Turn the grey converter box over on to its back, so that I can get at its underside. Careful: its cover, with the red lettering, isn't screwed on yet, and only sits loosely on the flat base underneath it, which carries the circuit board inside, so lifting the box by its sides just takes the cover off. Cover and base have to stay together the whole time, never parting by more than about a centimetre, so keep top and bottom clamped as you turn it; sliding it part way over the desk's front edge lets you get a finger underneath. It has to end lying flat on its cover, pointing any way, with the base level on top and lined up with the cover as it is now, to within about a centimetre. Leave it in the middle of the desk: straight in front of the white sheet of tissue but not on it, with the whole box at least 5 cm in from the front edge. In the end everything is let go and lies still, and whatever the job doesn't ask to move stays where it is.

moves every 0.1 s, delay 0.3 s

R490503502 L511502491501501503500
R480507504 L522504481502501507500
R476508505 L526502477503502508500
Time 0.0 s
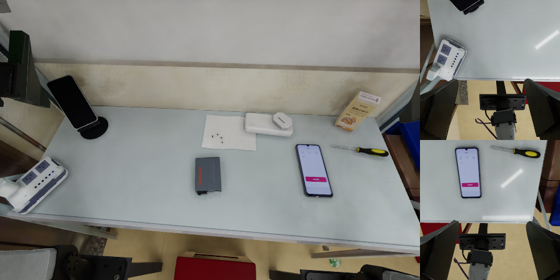C559 R589570304503590543600500492087 L413567316501589546600502493087

R472507505501501500500 L526497474508502509500
R470506506502503499500 L523497475511501509500
R465507506502503499500 L526502474510503509500
R475504505503504499500 L517499483509500507500
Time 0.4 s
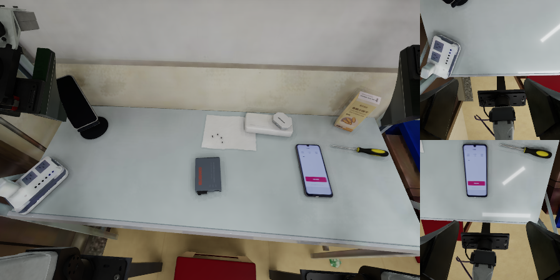C559 R582574305501592540600501496087 L422570310499589545599508487087

R475505506503505500500 L514500486511501505500
R472507507503505500500 L515502486512503505500
R464510508503503500500 L521504481513507505500
R462512509502503500500 L521502483514508503500
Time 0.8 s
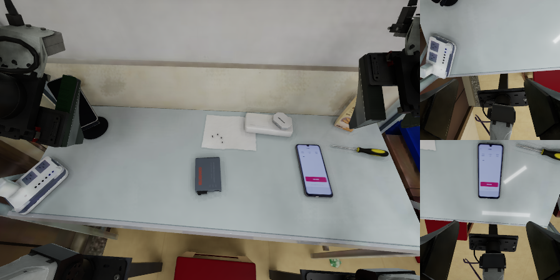C559 R570578307501592539600500498087 L432573301497586552596517478087

R463513511502504499500 L519502486515507501500
R463516512501505499500 L517503488514507500500
R462519513500505499500 L518503489514508499495
R462520513500505499500 L518502490514508498495
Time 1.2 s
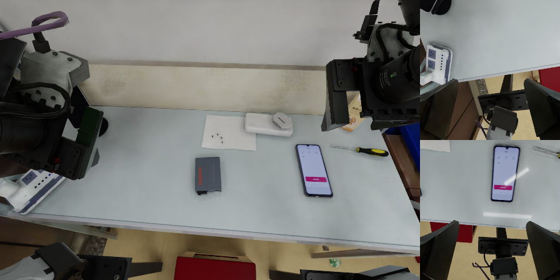C559 R558580308499592540600501501087 L440576293501581559591523466087

R463519513500505500500 L518502490514508498500
R463519512500504500500 L518503491513508497500
R463519512500504500500 L518504491513508496500
R462519512501503499500 L518504491513508495500
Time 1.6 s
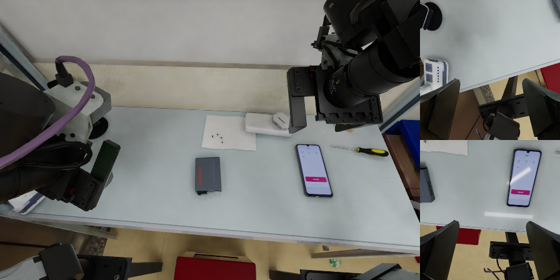C559 R543587311499593538600500501087 L449580286512574566583529452083

R461518513501503499500 L519504491513509495500
R460516514502503500500 L520504491513509494500
R460514515503503501500 L521504491513509494500
R461514515503503501500 L523506490513509494500
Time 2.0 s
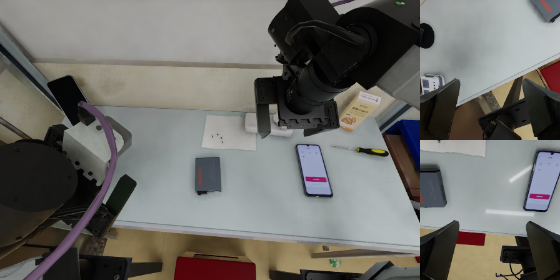C559 R532594312500594535600499502087 L455584281522569569576532443083

R460515514503502501500 L524507490513509495500
R460516514502502501500 L524508490513508495500
R461518513 L522505492512506494500
R461520513501502500500 L520503494511504495500
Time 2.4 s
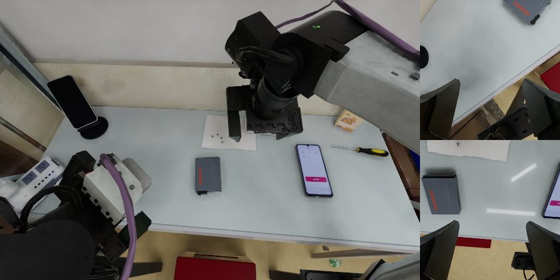C559 R520601315500594534600499503087 L462590275535562570565538434083

R462520512 L518502496510503495500
R464521512501501500500 L512499499508501495500
R468519510 L507497502506499496500
R473516509 L503494504505497497500
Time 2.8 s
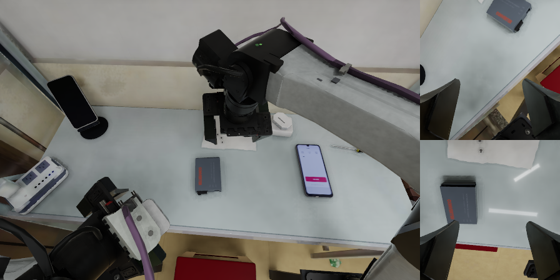C559 R508609318499595532600499504087 L468594271544555571559542431083

R478513507501501500500 L501493504504497497500
R482510506 L500495504503498498500
R487507505 L500495503503498498500
R489506504 L500495503503498498500
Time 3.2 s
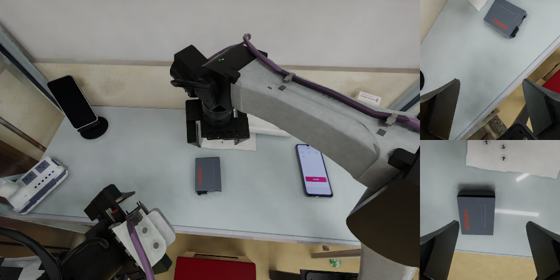C559 R499615320499595532600500505087 L470594270545553572559543432083

R489506503 L500495503503498499500
R489507503 L500495503503498498500
R489507503 L500495503503498498500
R490508503501501499500 L500495503503498498500
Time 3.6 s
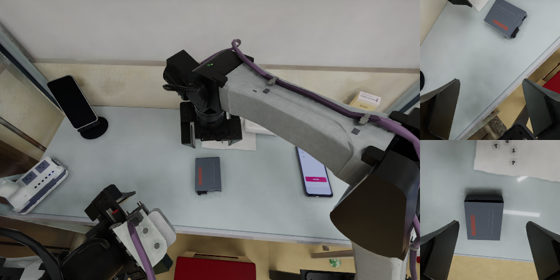C559 R496617321498595531600500505087 L470594271545552572559543432083

R490507504 L500495503503498498500
R491505503 L499495503503498499500
R493504503 L499496503
R495502502 L500497502
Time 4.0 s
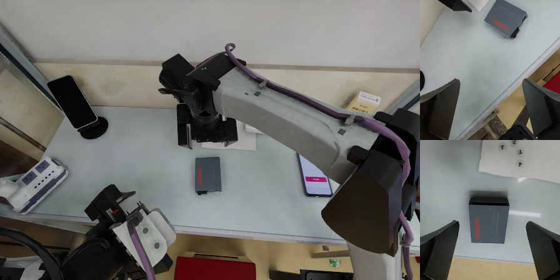C559 R494620321498595531600500506087 L470594271545552573560543433083

R496501502 L500498501
R496501502 L500498501
R496501502 L500498501
R497502501 L500498501
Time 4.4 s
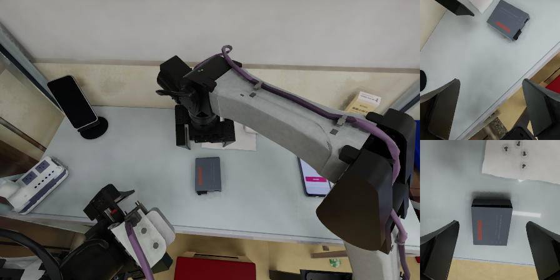C559 R493620321498595531600500506087 L470593271544551574561544434083

R497502501 L500497501
R497502501 L500498501
R497502501 L500498501
R497502501 L500498501
R497502501 L500498501
R497502501 L500497501
R497502501 L500498501
R498502500 L500498500
L500498500
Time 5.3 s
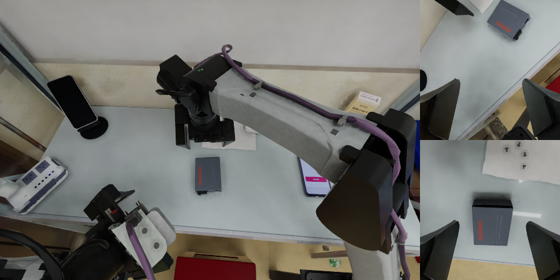C559 R492620321498595532600500505087 L470593271544550574561544434083

hold
R502500500
hold
hold
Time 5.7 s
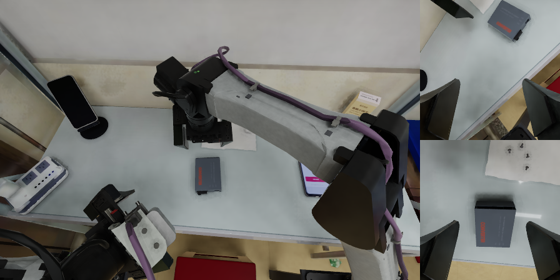C559 R492620322499595532600500505087 L470593271544550574561544434083

R502501499
R502501499
R502501499
R502501499
R502501499
R502512503497500500474
R502523508496500500474
R502532509495501500467
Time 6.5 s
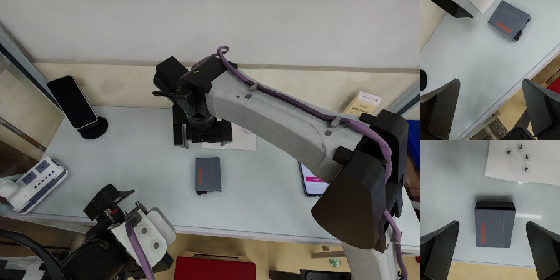C559 R492620322499594533600500505082 L470593271544550575561544434083

R500532509495501501482
R501527508495501502489
R500521506496500503500
R499518503496500504500
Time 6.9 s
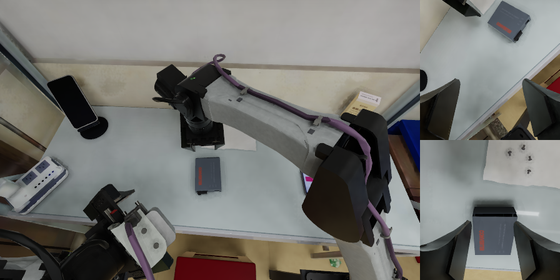C559 R492628323502595530600496504045 L470593271544550575561544434083

R499516501496500504500
R500517499495500503500
R501518498494500502500
R502518497494500502500
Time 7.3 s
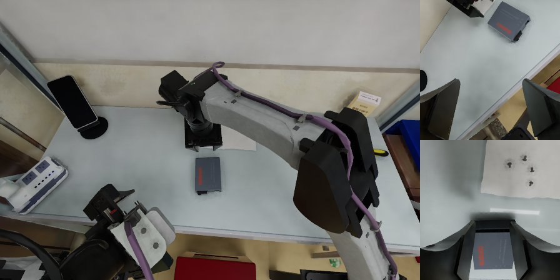C559 R492632325502595530600497502044 L470593271544550575561544434083

R502517497495500502500
R501515497495500503500
R502513497495500503500
R502512497495500503500
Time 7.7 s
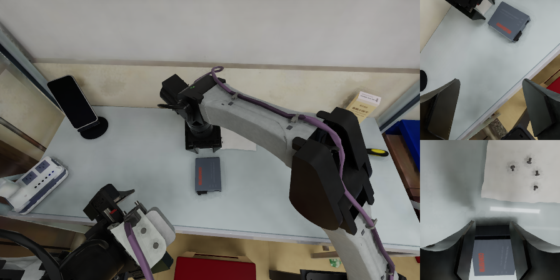C559 R492636325503596528600496502044 L470593271544550575561544434083

R503510496496500502500
R503509496496500502500
R503509496496500502500
R502507496496500502500
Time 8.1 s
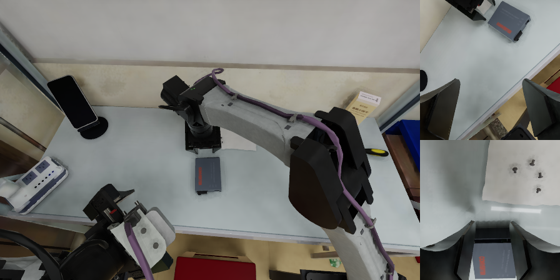C559 R491637326502596528600497502044 L470593271544550575561544434083

R502507496496500502500
R502507496496500502500
R502507496496500502500
R502507496496500502500
R502506497496500502500
R501504498498500502500
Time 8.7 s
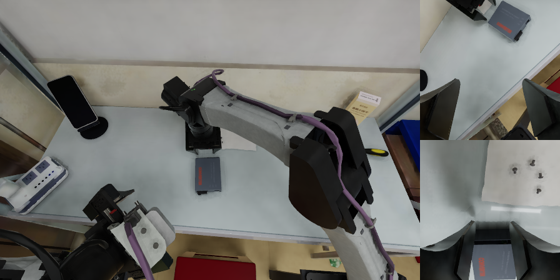C559 R492638325502596527600497502044 L470593271544550575561544434083

hold
hold
R498498500
R498497500
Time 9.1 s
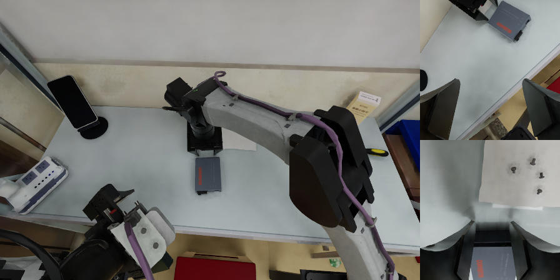C559 R493639324501597524600498502044 L470593271544550575561544434083

R499497500
R499497500
R499497500
R499497500
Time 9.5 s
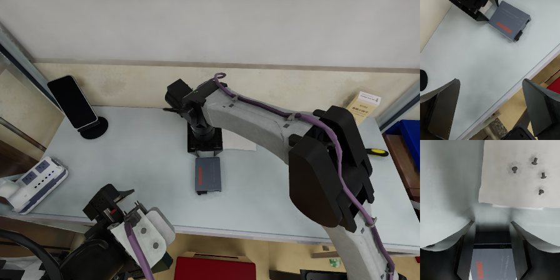C559 R492640324501597524600499502044 L470593271544550575561544434083

R500497500
R500497500
R499496495 L510509493504504501495
R500495491 L520518486509508503495
R500494491 L518518488508507503500
R501492487499500500500 L521524489511506504500
R502492482498500500500 L524523488514507503500
R502492480497500500500 L523521488513507502500
R504492470494500500500 L525524488515507503500
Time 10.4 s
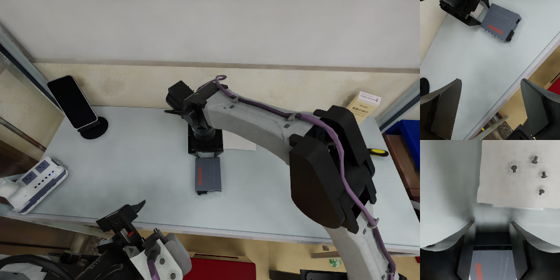C559 R493640324501597524600499501044 L475598267547548575552553433078

R504492461492501500500 L526524488517506504500
R503492463493500500500 L521520491514505503500
R503492458492501500500 L521522491515506504500
R503492455491502500500 L522523491517506504500
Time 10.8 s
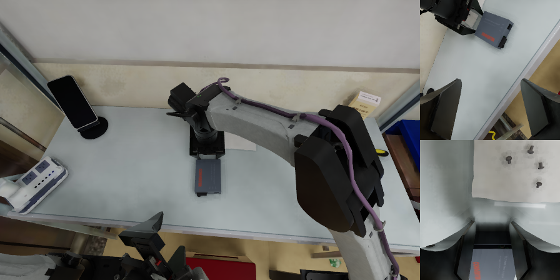C559 R495641320501598522600499499044 L482606262551540576542566438078

R505492450489503500500 L524531489521507508495
R505492448489504500500 L523533489522507510495
R506492446488505501500 L521530491522506509500
R507492445488506500500 L521527491522505508500
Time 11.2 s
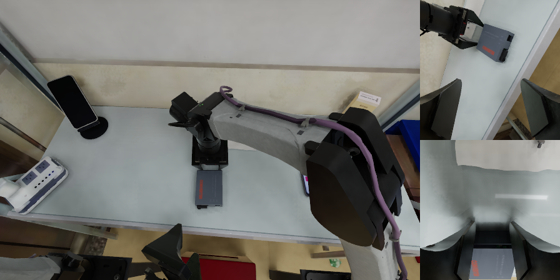C559 R496641309501599515600500496044 L490617257553531579527582450075

R505491451489505501500 L517526493521505509500
R503491459491505501500 L513523496520504509500
R503491467492504500500 L509514498515502506500
R502491474494503500500 L506511499513501505500
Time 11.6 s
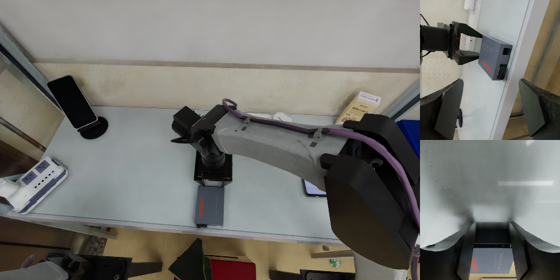C559 R498641298501600507600500491044 L496627254555522580514593465074

R502490478495502500500 L504509500512501505500
R503490479495501500500 L503510500511501506500
R503490480496500500500 L502509501510501506500
R502490482496500500500 L500506501508501504500
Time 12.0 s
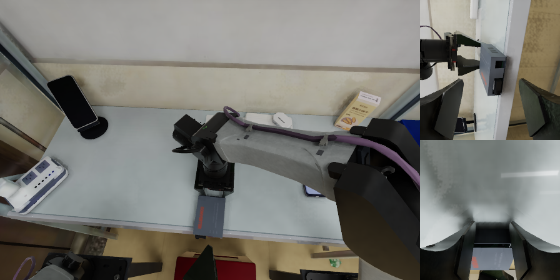C559 R498641293500600503599500487044 L500633253556515581505598479074

R502490483497499500500 L499506502507500504500
R501490485497499500500 L498507502507500505500
R502490485 L497508503508500506500
R501490486 L497508503507500506500
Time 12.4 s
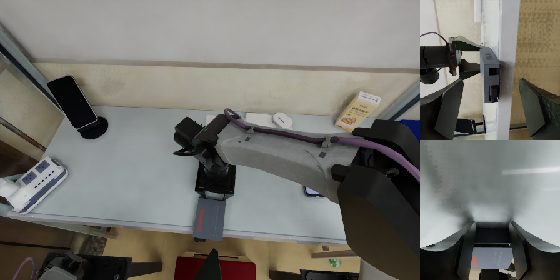C559 R499641292500600501599500486044 L501636252556511582499599487074

R501490486 L497504502505500503500
R501490486 L497501502
R501490486 L497500502
R501490486 L496501503
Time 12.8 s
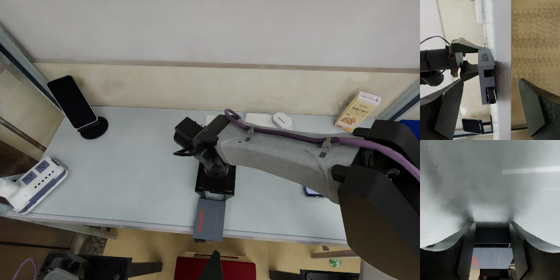C559 R499641291500600501599500486044 L501638252556509582493600494074

R502490488 L495502503
R503491492 L495503503
R504494496 L494503503
R505497497 L494503503
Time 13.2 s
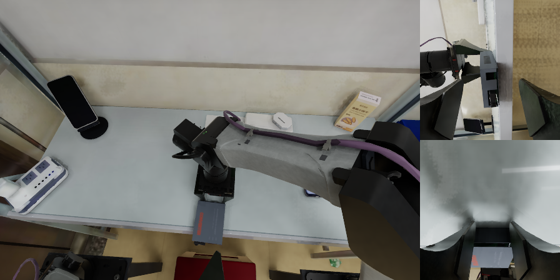C559 R498640289499600500599501487044 L502637252556508582494600494074

R505497498 L494504504
R505497498 L495504503
R504497498 L495504503
R504497498 L495503503
R504497498 L495503503
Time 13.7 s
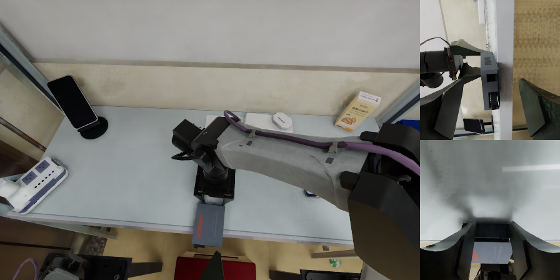C559 R498640288499600499599501487044 L502637252556508582495600494074

R504497499 L495503503
R504497499 L495503504
R504497499 L495503503
R503497499 L494504503
R503497500 L494504503
R503497500 L494504504
R503497499 L494504504
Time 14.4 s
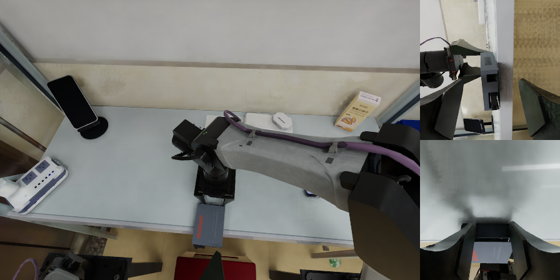C559 R498640288500600499599500487044 L502637252556508582495600494074

R503497500 L494504504
R503497500 L494504504
R503497500 L494504504
R503497500 L494504504
R503497500 L494504504
R502497500 L494504504
R502498500 L494503504
L496502503
L498501501
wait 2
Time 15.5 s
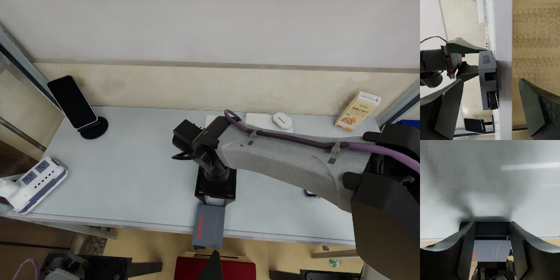C559 R499639287500600498599500487044 L501638252556508582493600495074

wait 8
R501489502 L499500505500498500500
R501478503 L498500509500497500500
R502464504501502500519 L496500512500496501500
R501453506501504501519 L496499514500495501500
R503453505501504502512 L496499514500495501500
R509454503500508502524 L496498513500495500500
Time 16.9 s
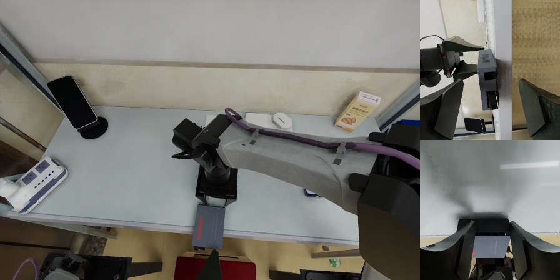C559 R499635287501600498599499487051 L500638254555508583493600495074

R513456501499511501524 L496497513500495500500
R513459500499513502514 L496496513500495500500
R514458498499516504500 L495496514500495500500
R517459496498520505500 L494495516500494500500
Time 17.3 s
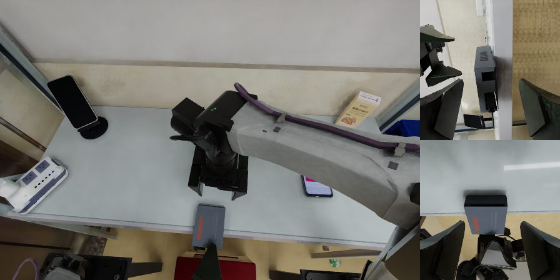C559 R501621288499600500598501482086 L499639257551508585493600494074

R519463495498523506500 L494495515500494500500
R520468494498524506500 L495494513500495500500
R520477492498524506500 L497493509500496499500
R521484490497524505500 L498493507499497499500
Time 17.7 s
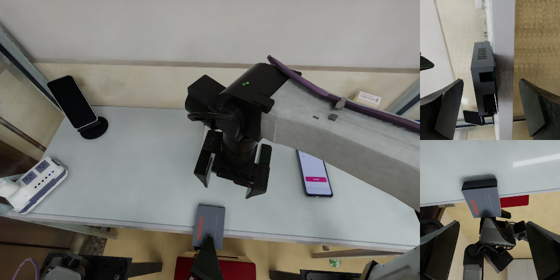C559 R507608288494600501594506466086 L497640261547508588493600494074

R517490492497522505500 L500492505
R514493495497521505500 L501492504
R506497499497514504500 L502491502499499498460
R500500501498509502500 L503491502499499498460
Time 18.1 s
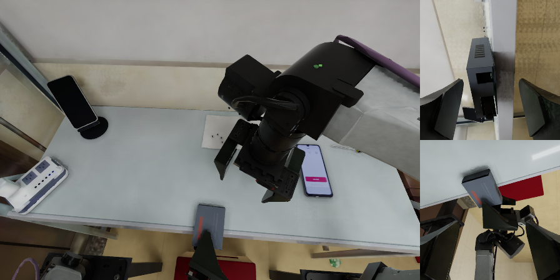C559 R516600285489599503583511446086 L496640263544509589492600494074

R496502503498505502500 L502491502499499498460
R496503502498503501500 L503496502498500499464
R496503502 L504499502498501500471
R496502503 L504500502497501501472
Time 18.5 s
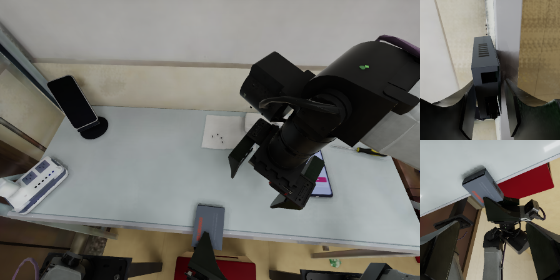C559 R518598284487599504577513437086 L496638264543506590494600496029

R496502503 L504500502497501501472
R496502503 L504500502497501501472
R496502503 L505491502497501501490
R496502503 L506483503
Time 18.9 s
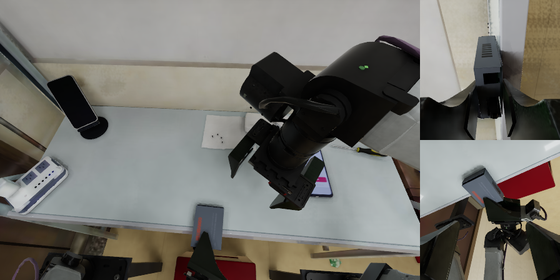C559 R518598284487599504576513437086 L495638264542506590495600496029

R496502503 L510469507498501501490
R497502503 L513459511499500500490
R497502503 L511463509
R498502503 L518462513
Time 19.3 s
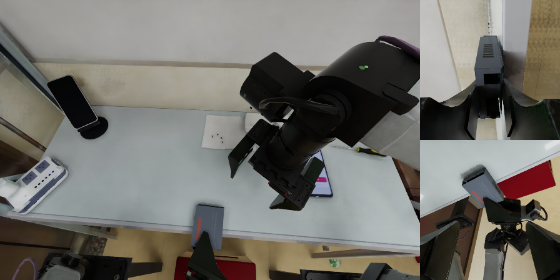C559 R518598284486599503576513436086 L496634265543507590493600495028

R498501503 L523463516500500498490
R498501504 L521467515500500497490
R498501504 L524468516500501495490
R498501504 L529469514499502493490
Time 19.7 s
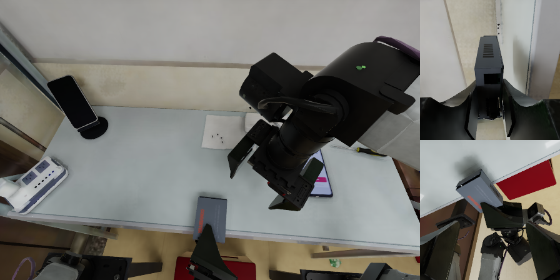C559 R518599284486599502576512436086 L498628269540507591490599496028

R498501503 L531470514498503492490
R498501503 L529472513498503492490
R498501503 L526476510499504493490
R498500503 L524477508499504492490
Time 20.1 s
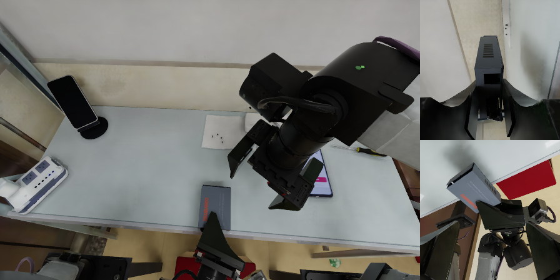C559 R518599284486599502576512436086 L502624274537507592489599497028

R498500503 L523478507499503492490
R498500503 L522480507499503492490
R498500503 L521482507499503493490
R498500503 L520483507499504493490
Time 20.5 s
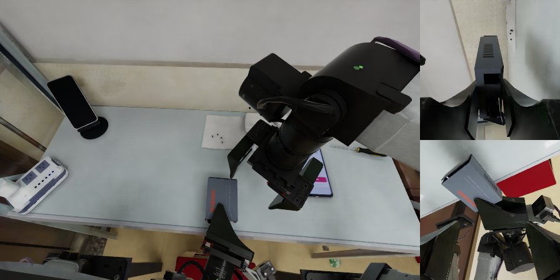C559 R518599284486599502576512435086 L505621277537507593489599497028

R498500503 L520485507499504493490
R498499503 L519485504493503479490
R498498503 L517486502487502465490
R499498502 L516487501480501448490
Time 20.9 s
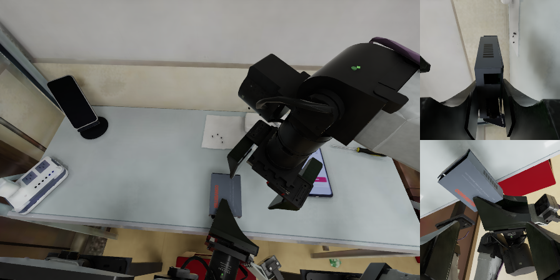C559 R518599284487599502576511435086 L507620279537507593489599497028

R499499502 L515485501474500436490
R499499502 L514482501471499427490
L513481501469499424490
L511486500469499424490
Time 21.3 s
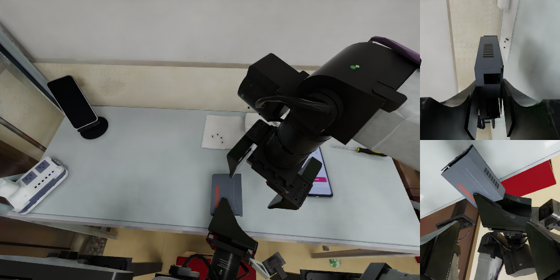C559 R518599284487599502575511435086 L508621280537506593522596484028

L510489500468499425490
L512489500468499424490
L513486499468499423490
L514485498468499422490
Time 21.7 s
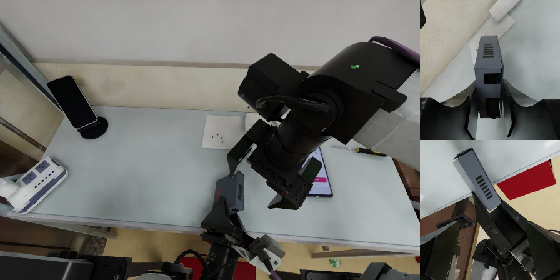C559 R518599284487599502575511435086 L508619280536506593582545465028

L514483498468500421490
L514481498468499419490
L516476498468499417490
L517472497468498414490
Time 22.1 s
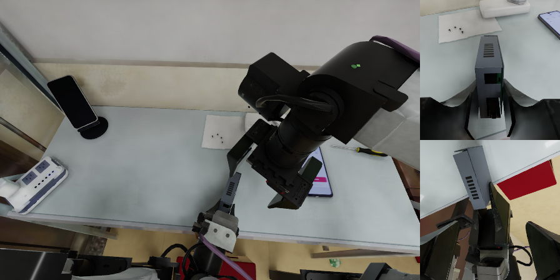C559 R518599284486599502575512435086 L506621281536509593593485466028

L517471497468498413490
L515475498471499422490
L513477499475500432490
L512476499482501449490
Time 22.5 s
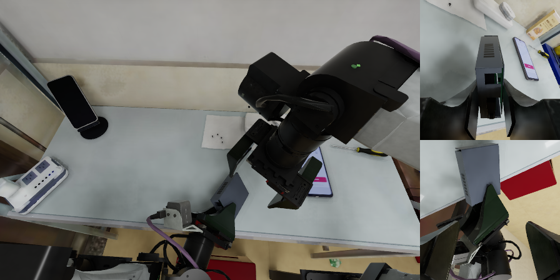C559 R518599284486599502575512435086 L506620281536509593560422484028

L512475499489502464490
L511477499493503476490
L510480499496503483490
L509482499497503486490
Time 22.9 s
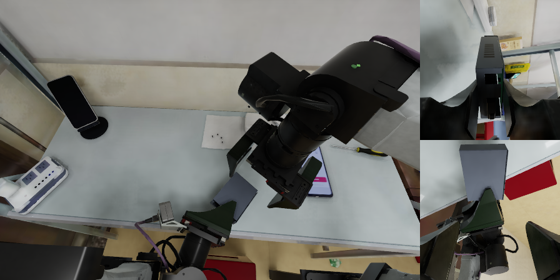C559 R518599284486599502575512435086 L507620281537509593520402502028

L509483499498503488490
L509483499498503489490
L509483499498503489490
L509483499498503490490
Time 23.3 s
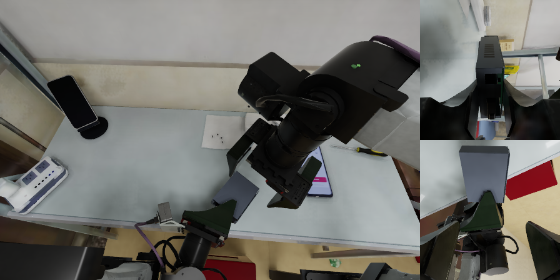C559 R517599285486599503575512435086 L507619281537509593515401504028

L509483499499503490490
L509484499499503490490
L509484499499503490490
L509484499499503491490
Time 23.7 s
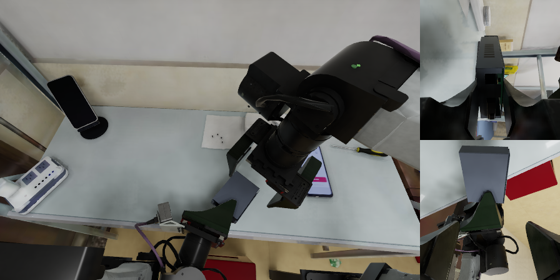C559 R517599285486599503575512435086 L507619281537509593514401504028

L509484499499503491490
L509484499499503491490
R497509502 L509484499499503491490
R495516505499500498500 L509484499499503491490
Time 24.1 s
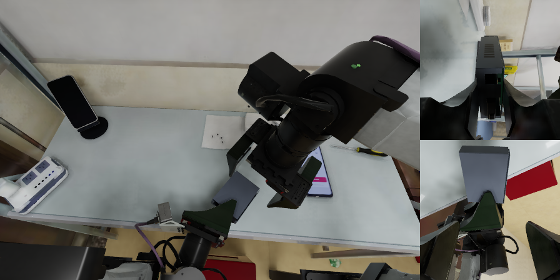C559 R517599285486599503575512435086 L507619281537509593513401504028

R494522506499501497500 L509484499499503491490
R496523504498501496500 L508484499499503491490
R498521502498501496500 L507486500499503492490
R500518501499501496500 L506488500499502494490
R501518500499501496500 L505490500499501495490
R501518499498501496500 L504491499500501496490
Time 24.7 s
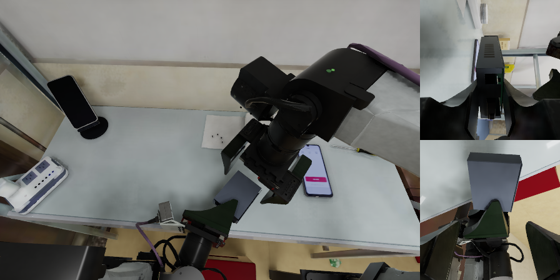C559 R515603288486599502575512435086 L508618281539508592509401505028

R501518498498501496500 L504491499500501496490
R501518498498501496500 L504491499500501496490
R502517497498501496500 L504492500500501497490
R502513497499501496500 L504492500500501497490
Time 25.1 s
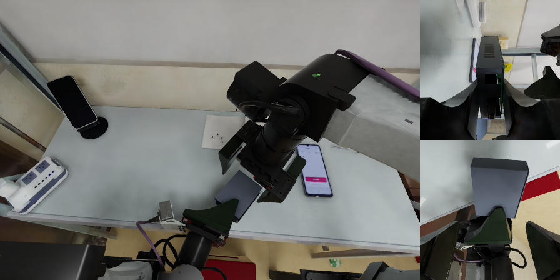C559 R514606289487599502575511435086 L508618281539508592508400505028

R503511496499501496500 L504492499
R504510495499501496500 L503492500
R504510494499501496500 L503492500
R504510494498501496500 L504492499
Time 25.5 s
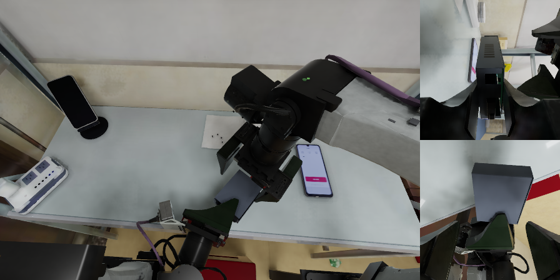C559 R513608289487599502575511435086 L508617281539508592508400505028

R504509494498500496500 L503492500
R504509494499500496500 L503492500
R504509494499500496500 L503492500
R504509494499500496500 L503493500
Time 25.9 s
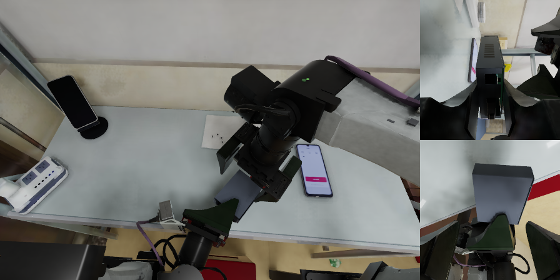C559 R513608289487599502575511434086 L508617281539507592508400505028

R504509494499500496500 L503492500
R504509494499500496500 L503493500
R504507495499500497500 L503493499
R503504498 L503493499
R502502500 L503493499
R502501501 L503493499
R502501500 L503493499
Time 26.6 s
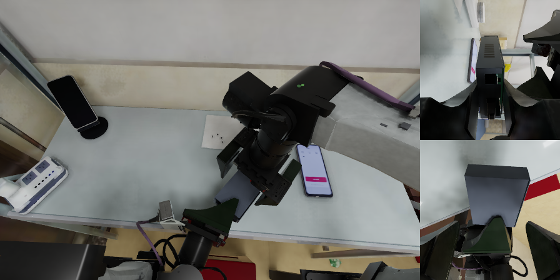C559 R514610288489599500575508434086 L508617281539507592507400505028

L503493499
L503493499
L503494500
L502496500
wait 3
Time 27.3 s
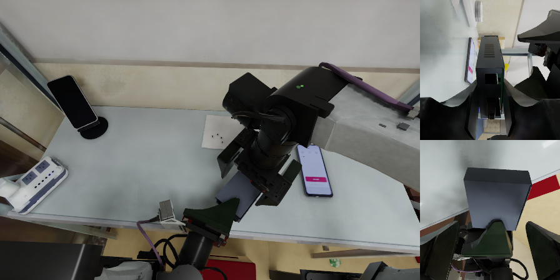C559 R514610288490599500575508434086 L509616281540507592506400505028

R502491501503500503500
R505482502506501506500
R507485505507501507500
R508487507506501508500
R506493508504501506500
R503499507501499504500
R499500504500498503500
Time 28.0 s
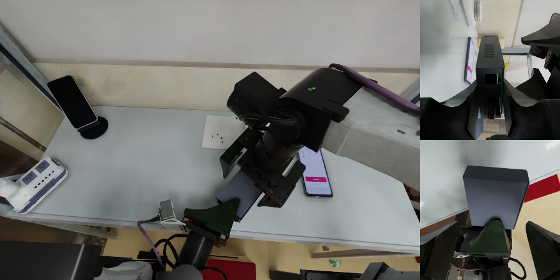C559 R516608288487599504574513434086 L509616281540507592506400505028

R499502503499497502500
R499505503498498501500
R499506502498498500500
R500505502
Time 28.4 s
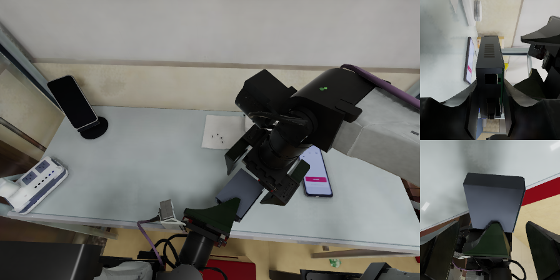C559 R517609289486599505573513433086 L509616281540507592506400505028

R500503502
R500502502
R500502502
R500501501
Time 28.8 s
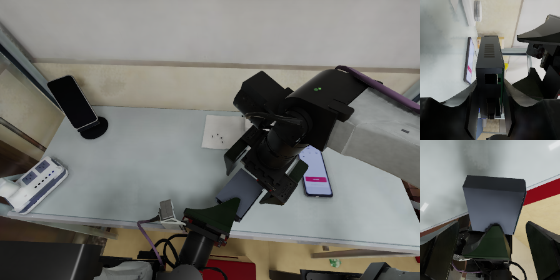C559 R517610289487599504573513433086 L509616281540507592506400505028

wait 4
R500501502
hold
hold
R498499499
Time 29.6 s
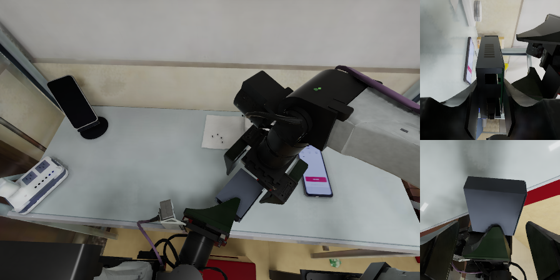C559 R517610290487599504573512433086 L509616281540507592506400505028

R498499499
R498499499
R496491497501500503500
R494483494504500505500
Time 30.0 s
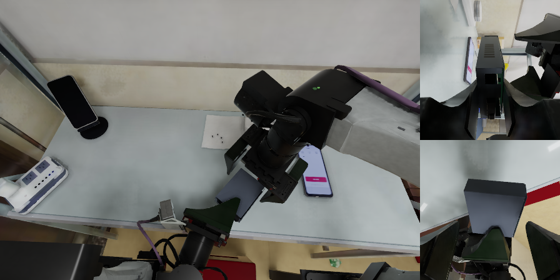C559 R517610290487599504574513434086 L509616281540507592506400505028

R492486492503500504500
R491489491502501504500
R490493491501501503500
R492497493499502501500
R495500495
R496503496498502500500
R495506496497502499500
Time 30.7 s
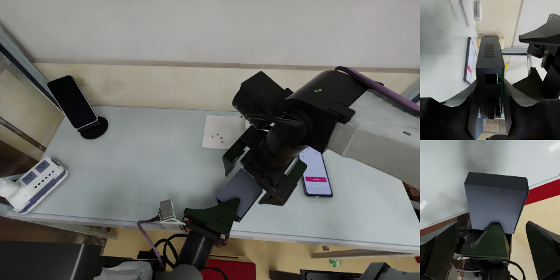C559 R516610288486599505574514435086 L509616281540507592506400505028

R495506497497502499500
R495504497
R495500497
R495499496
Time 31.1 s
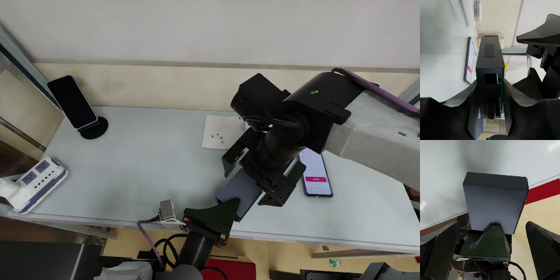C559 R516611288488599503574511434086 L509616281540506592506400505028

R495499496
R496499496
R496499496
R496499496
R496499496
R496499496
R496499497
R498499498
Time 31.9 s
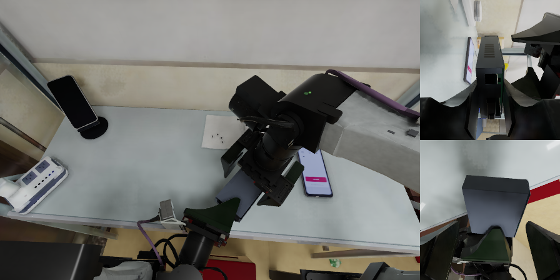C559 R515612288488599503574511434086 L509616281540506592506400505028

R499499499
hold
hold
hold
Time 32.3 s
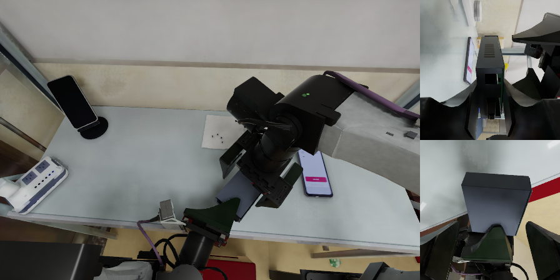C559 R515612288487599502573511433086 L509616281540506592506400505028

hold
R499505498498500499500
R499510498497499497500
R499510498497499497500
R500513498496500497500
R500511499497500497500
R500512500497500497500
R500511500497500497500
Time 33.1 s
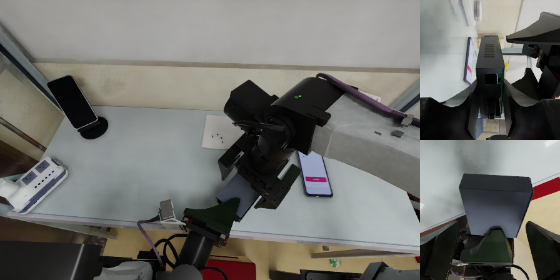C559 R514614287489599500574508433086 L509616281540506592506400505028

R501511500497500497500
R501511500497500497500
R501510500497500497500
R501508499497500497500
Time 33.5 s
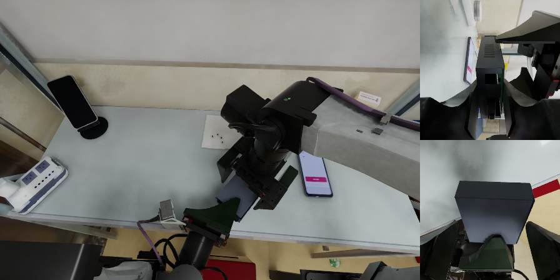C559 R514617287491600497574505433086 L509616281540506592506400505028

R501506499
R501503500499500499475
R501503500499500499475
R501502500499500499485
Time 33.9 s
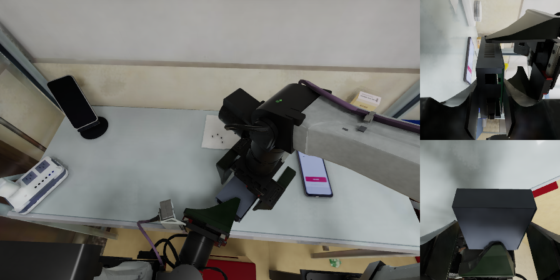C559 R514619287493600495574502433086 L509616281540506592506400505028

R500502500499500499488
R500502500499500499488
R500502501499500499488
R500502500
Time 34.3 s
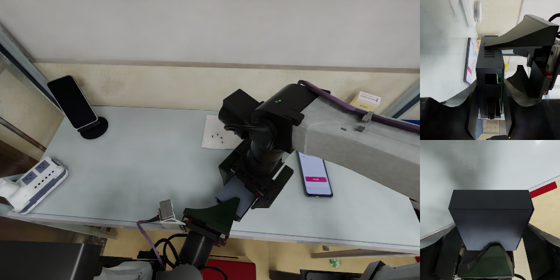C559 R514619287494600494574501433074 L509616281539507592506400505028

R500502500
R500502500
R500502500
R500502500
R500502501
R500502500
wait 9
L500499500500500500534
L500499499500500500534
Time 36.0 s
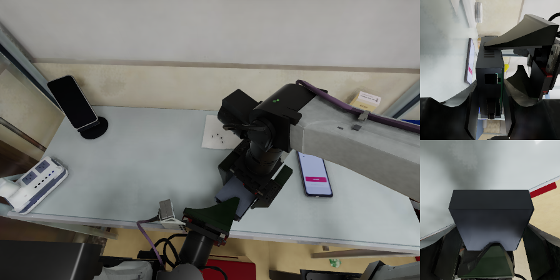C559 R514619287494600494574500433074 L509616281539507592506400505029

L500500500500500500529
R501495500 L498506501500499503500
R501493500502500502490 L497508501500499504500
R501493500502500502490 L498508501500499504500
R501493500 L498508501500499504500
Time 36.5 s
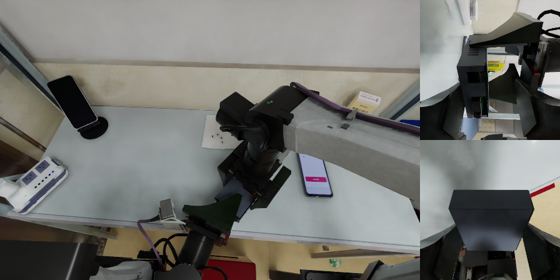C559 R514621287496600492574498432074 L509614281540505591502400505061

R499493505503496502490 L498508494500501504526
R497493509503493502490 L499507487500504504526
R493495517504486501490 L499508475500507505516
R491498524504479501490 L497510466500510506500
R492504524504475499490 L494514464501511508500
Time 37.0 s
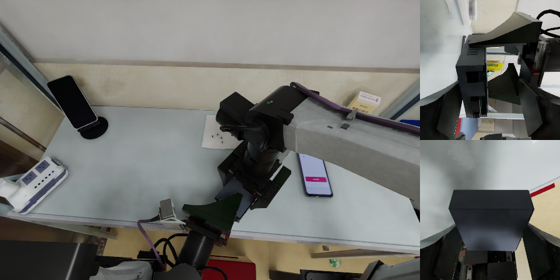C559 R514621287496600492574498433074 L510613280542505591501400505087

R497508521503473498490 L491517468501510509500
R500511519504473497490 L490518478502507509500
R501512519504472497490 L490517485502505509500
R502515518505472497490 L491517493502502509500
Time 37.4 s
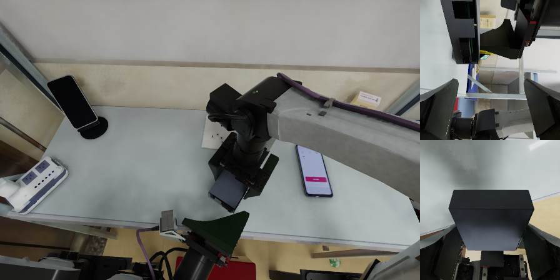C559 R509622293495600493585501448074 L512611268553504584499400505087

R501517518505472498490 L491517497502500509500
R500520517506472499490 L492518500502499509500
R498521518507473499490 L491519501502499510500
R497515516507479500490 L491519502502499510500
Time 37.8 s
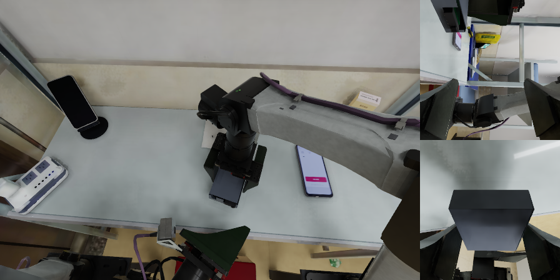C559 R508628296499600492595499469074 L511610264558504582499400505087

R497514514506485500490 L491519502502499510500
R499513513506491500490 L491520502502499510500
R500515512505494500490 L491521501502499510500
R501515510504495499490 L491521502502499510500
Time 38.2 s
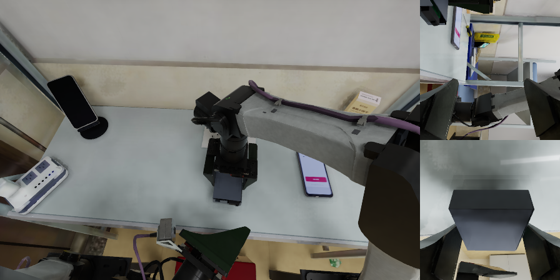C559 R507634298499600494599500488074 L511610264558503582498400505087

R503516507503496498490 L491521502502499510500
R504516506503496498490 L491521502502499510500
R505515505503496498490 L491521502502499510500
R504514505503496498490 L491521502502499510500
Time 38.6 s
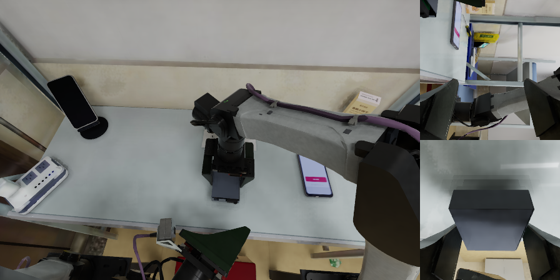C559 R506637299498600496599501489074 L511610264558503582498400505087

R504513506503496498490 L493519501502499510500
R504510506503496498490 L496516501502499508500
R504508505502497498490 L497513500501499507500
R504507505502497498490 L497511501501499505500
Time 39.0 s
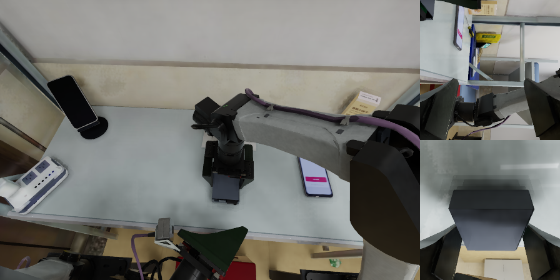C559 R506639299498600496599501490074 L510612264558505582502400505087

R504507505502497498490 L497511501501499505500
R504507505502497498490 L498509501501499504500
R504507505502497498490 L498509501501499504500
R504507505502497498490 L498509501501499504500
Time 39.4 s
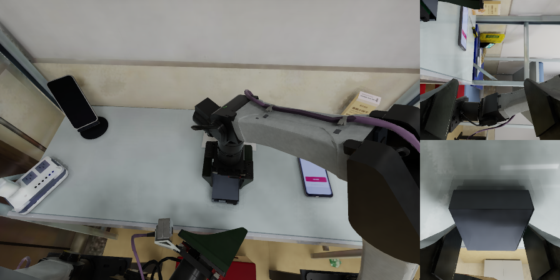C559 R506639299498600496599501490074 L510612264558505582503400504087

R504507505502497498490 L498509501501499504500
R504506505502498498490 L498509501501499504500
R503506504 L498509501501499504500
R503505503 L498508500501499504500
R503505503 L498507500501499503500
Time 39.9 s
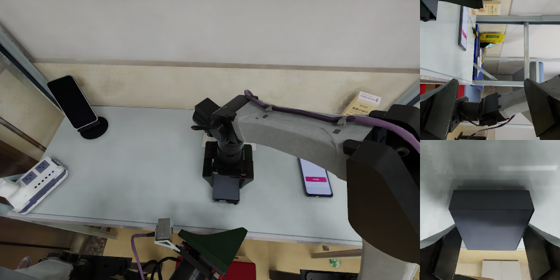C559 R507639300498600497600501492074 L510613264558506582503400504087

R503505503 L498505501
R503505503 L498505502
R503505503 L498503502
R503505502 L498503502
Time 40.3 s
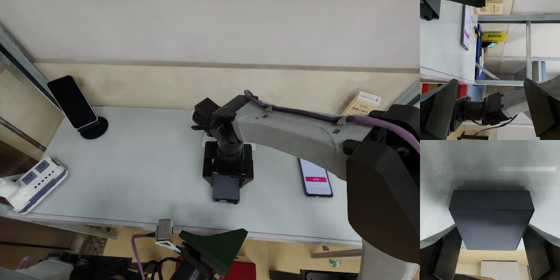C559 R507639300498600497600501492074 L510614264558506581505400504087

R503505502 L498503502
R503505501 L498503502
R503505501 L498503502
R504505501 L498503502
R504505501 L498503502
R504505500 L498502502
R504505500 L498501501
R504505501 L498501501
R504505501 L498501501
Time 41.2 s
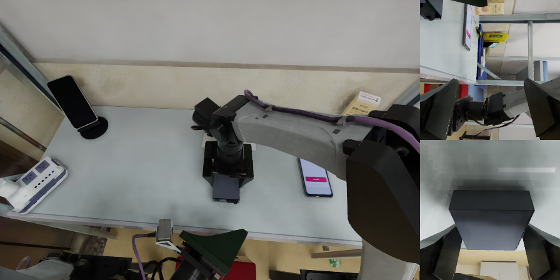C559 R507640300498600497600501493074 L510614264558507581506400504087

R504505501 L499500501
R503505500
R503505500
R503505500500500498514
R504504501500500498514
R503504500500500498511
R501497499
R501497499
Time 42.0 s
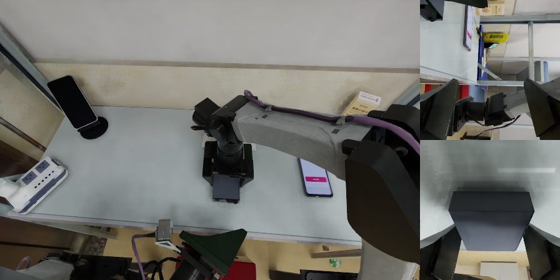C559 R507642301500600498600500493086 L509615264557507582506400504087

R501497498
R500481498500500501500
R498465498500500502500
R498445498
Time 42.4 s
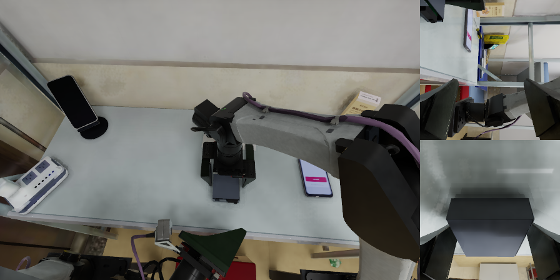C559 R507641301500600498600500493086 L509615264557507582507400504087

R498427498
R501421494
R505421489
R509431485497500500500
R511441483496500500500
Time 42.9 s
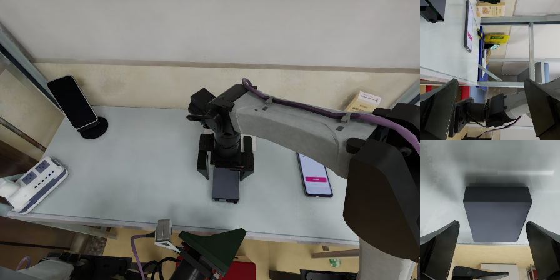C559 R504630304498600501600502493086 L509615264557507582507400503087

R512456482496500500500
R511466483497500500500
R508472485
R506473488
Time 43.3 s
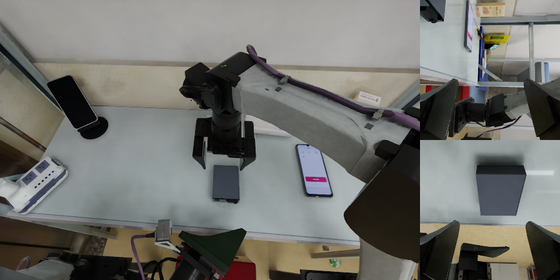C559 R504618304500600499600500493086 L509615264557507582507400503087

R505473490
R504473490
R504473490
R504473490
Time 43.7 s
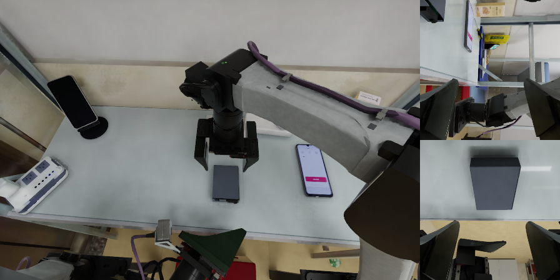C559 R505618303501600498600499493086 L509615264557507582507400503087

R504473490
R504473490
R504473490
R503475492
R501481494
R500490495
R500498495
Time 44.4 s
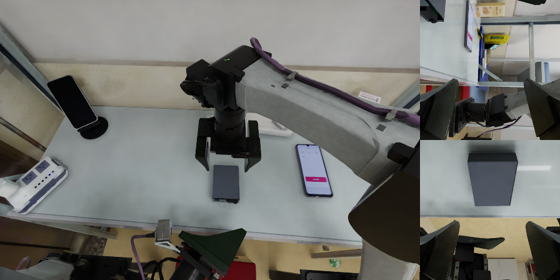C559 R506614302500600499600500493086 L509615264557507582507400503087

R499500496
R499500497
R499500497
R498500497
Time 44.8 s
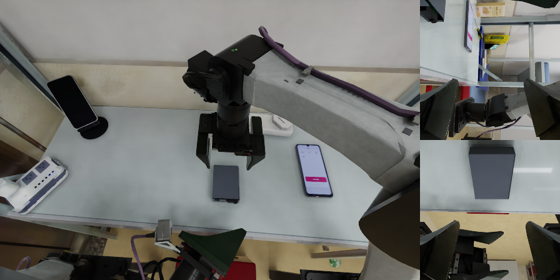C559 R507611301499600500600501493086 L509615264557507582507400503087

R499500497
R498500497
R498500497
R498500497
R498500497
R498500497
R499500498
R499500498
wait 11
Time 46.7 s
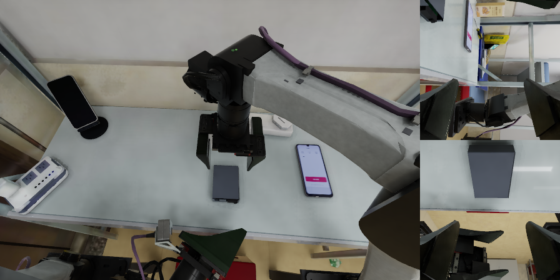C559 R507611301499600499600501493086 L509615264557507582507400503087

hold
hold
hold
hold
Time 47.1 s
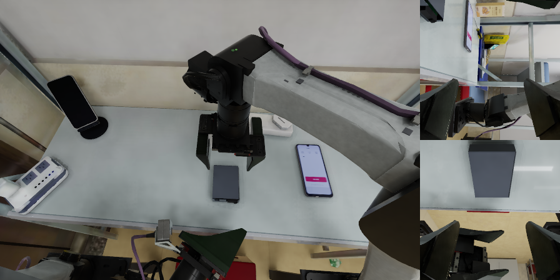C559 R506611301499600499600501493086 L509615264557507582507400503087

hold
hold
hold
hold
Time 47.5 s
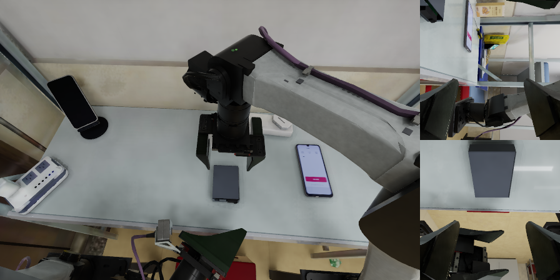C559 R506611301499600499600501493086 L509615264557507582507400503087

done
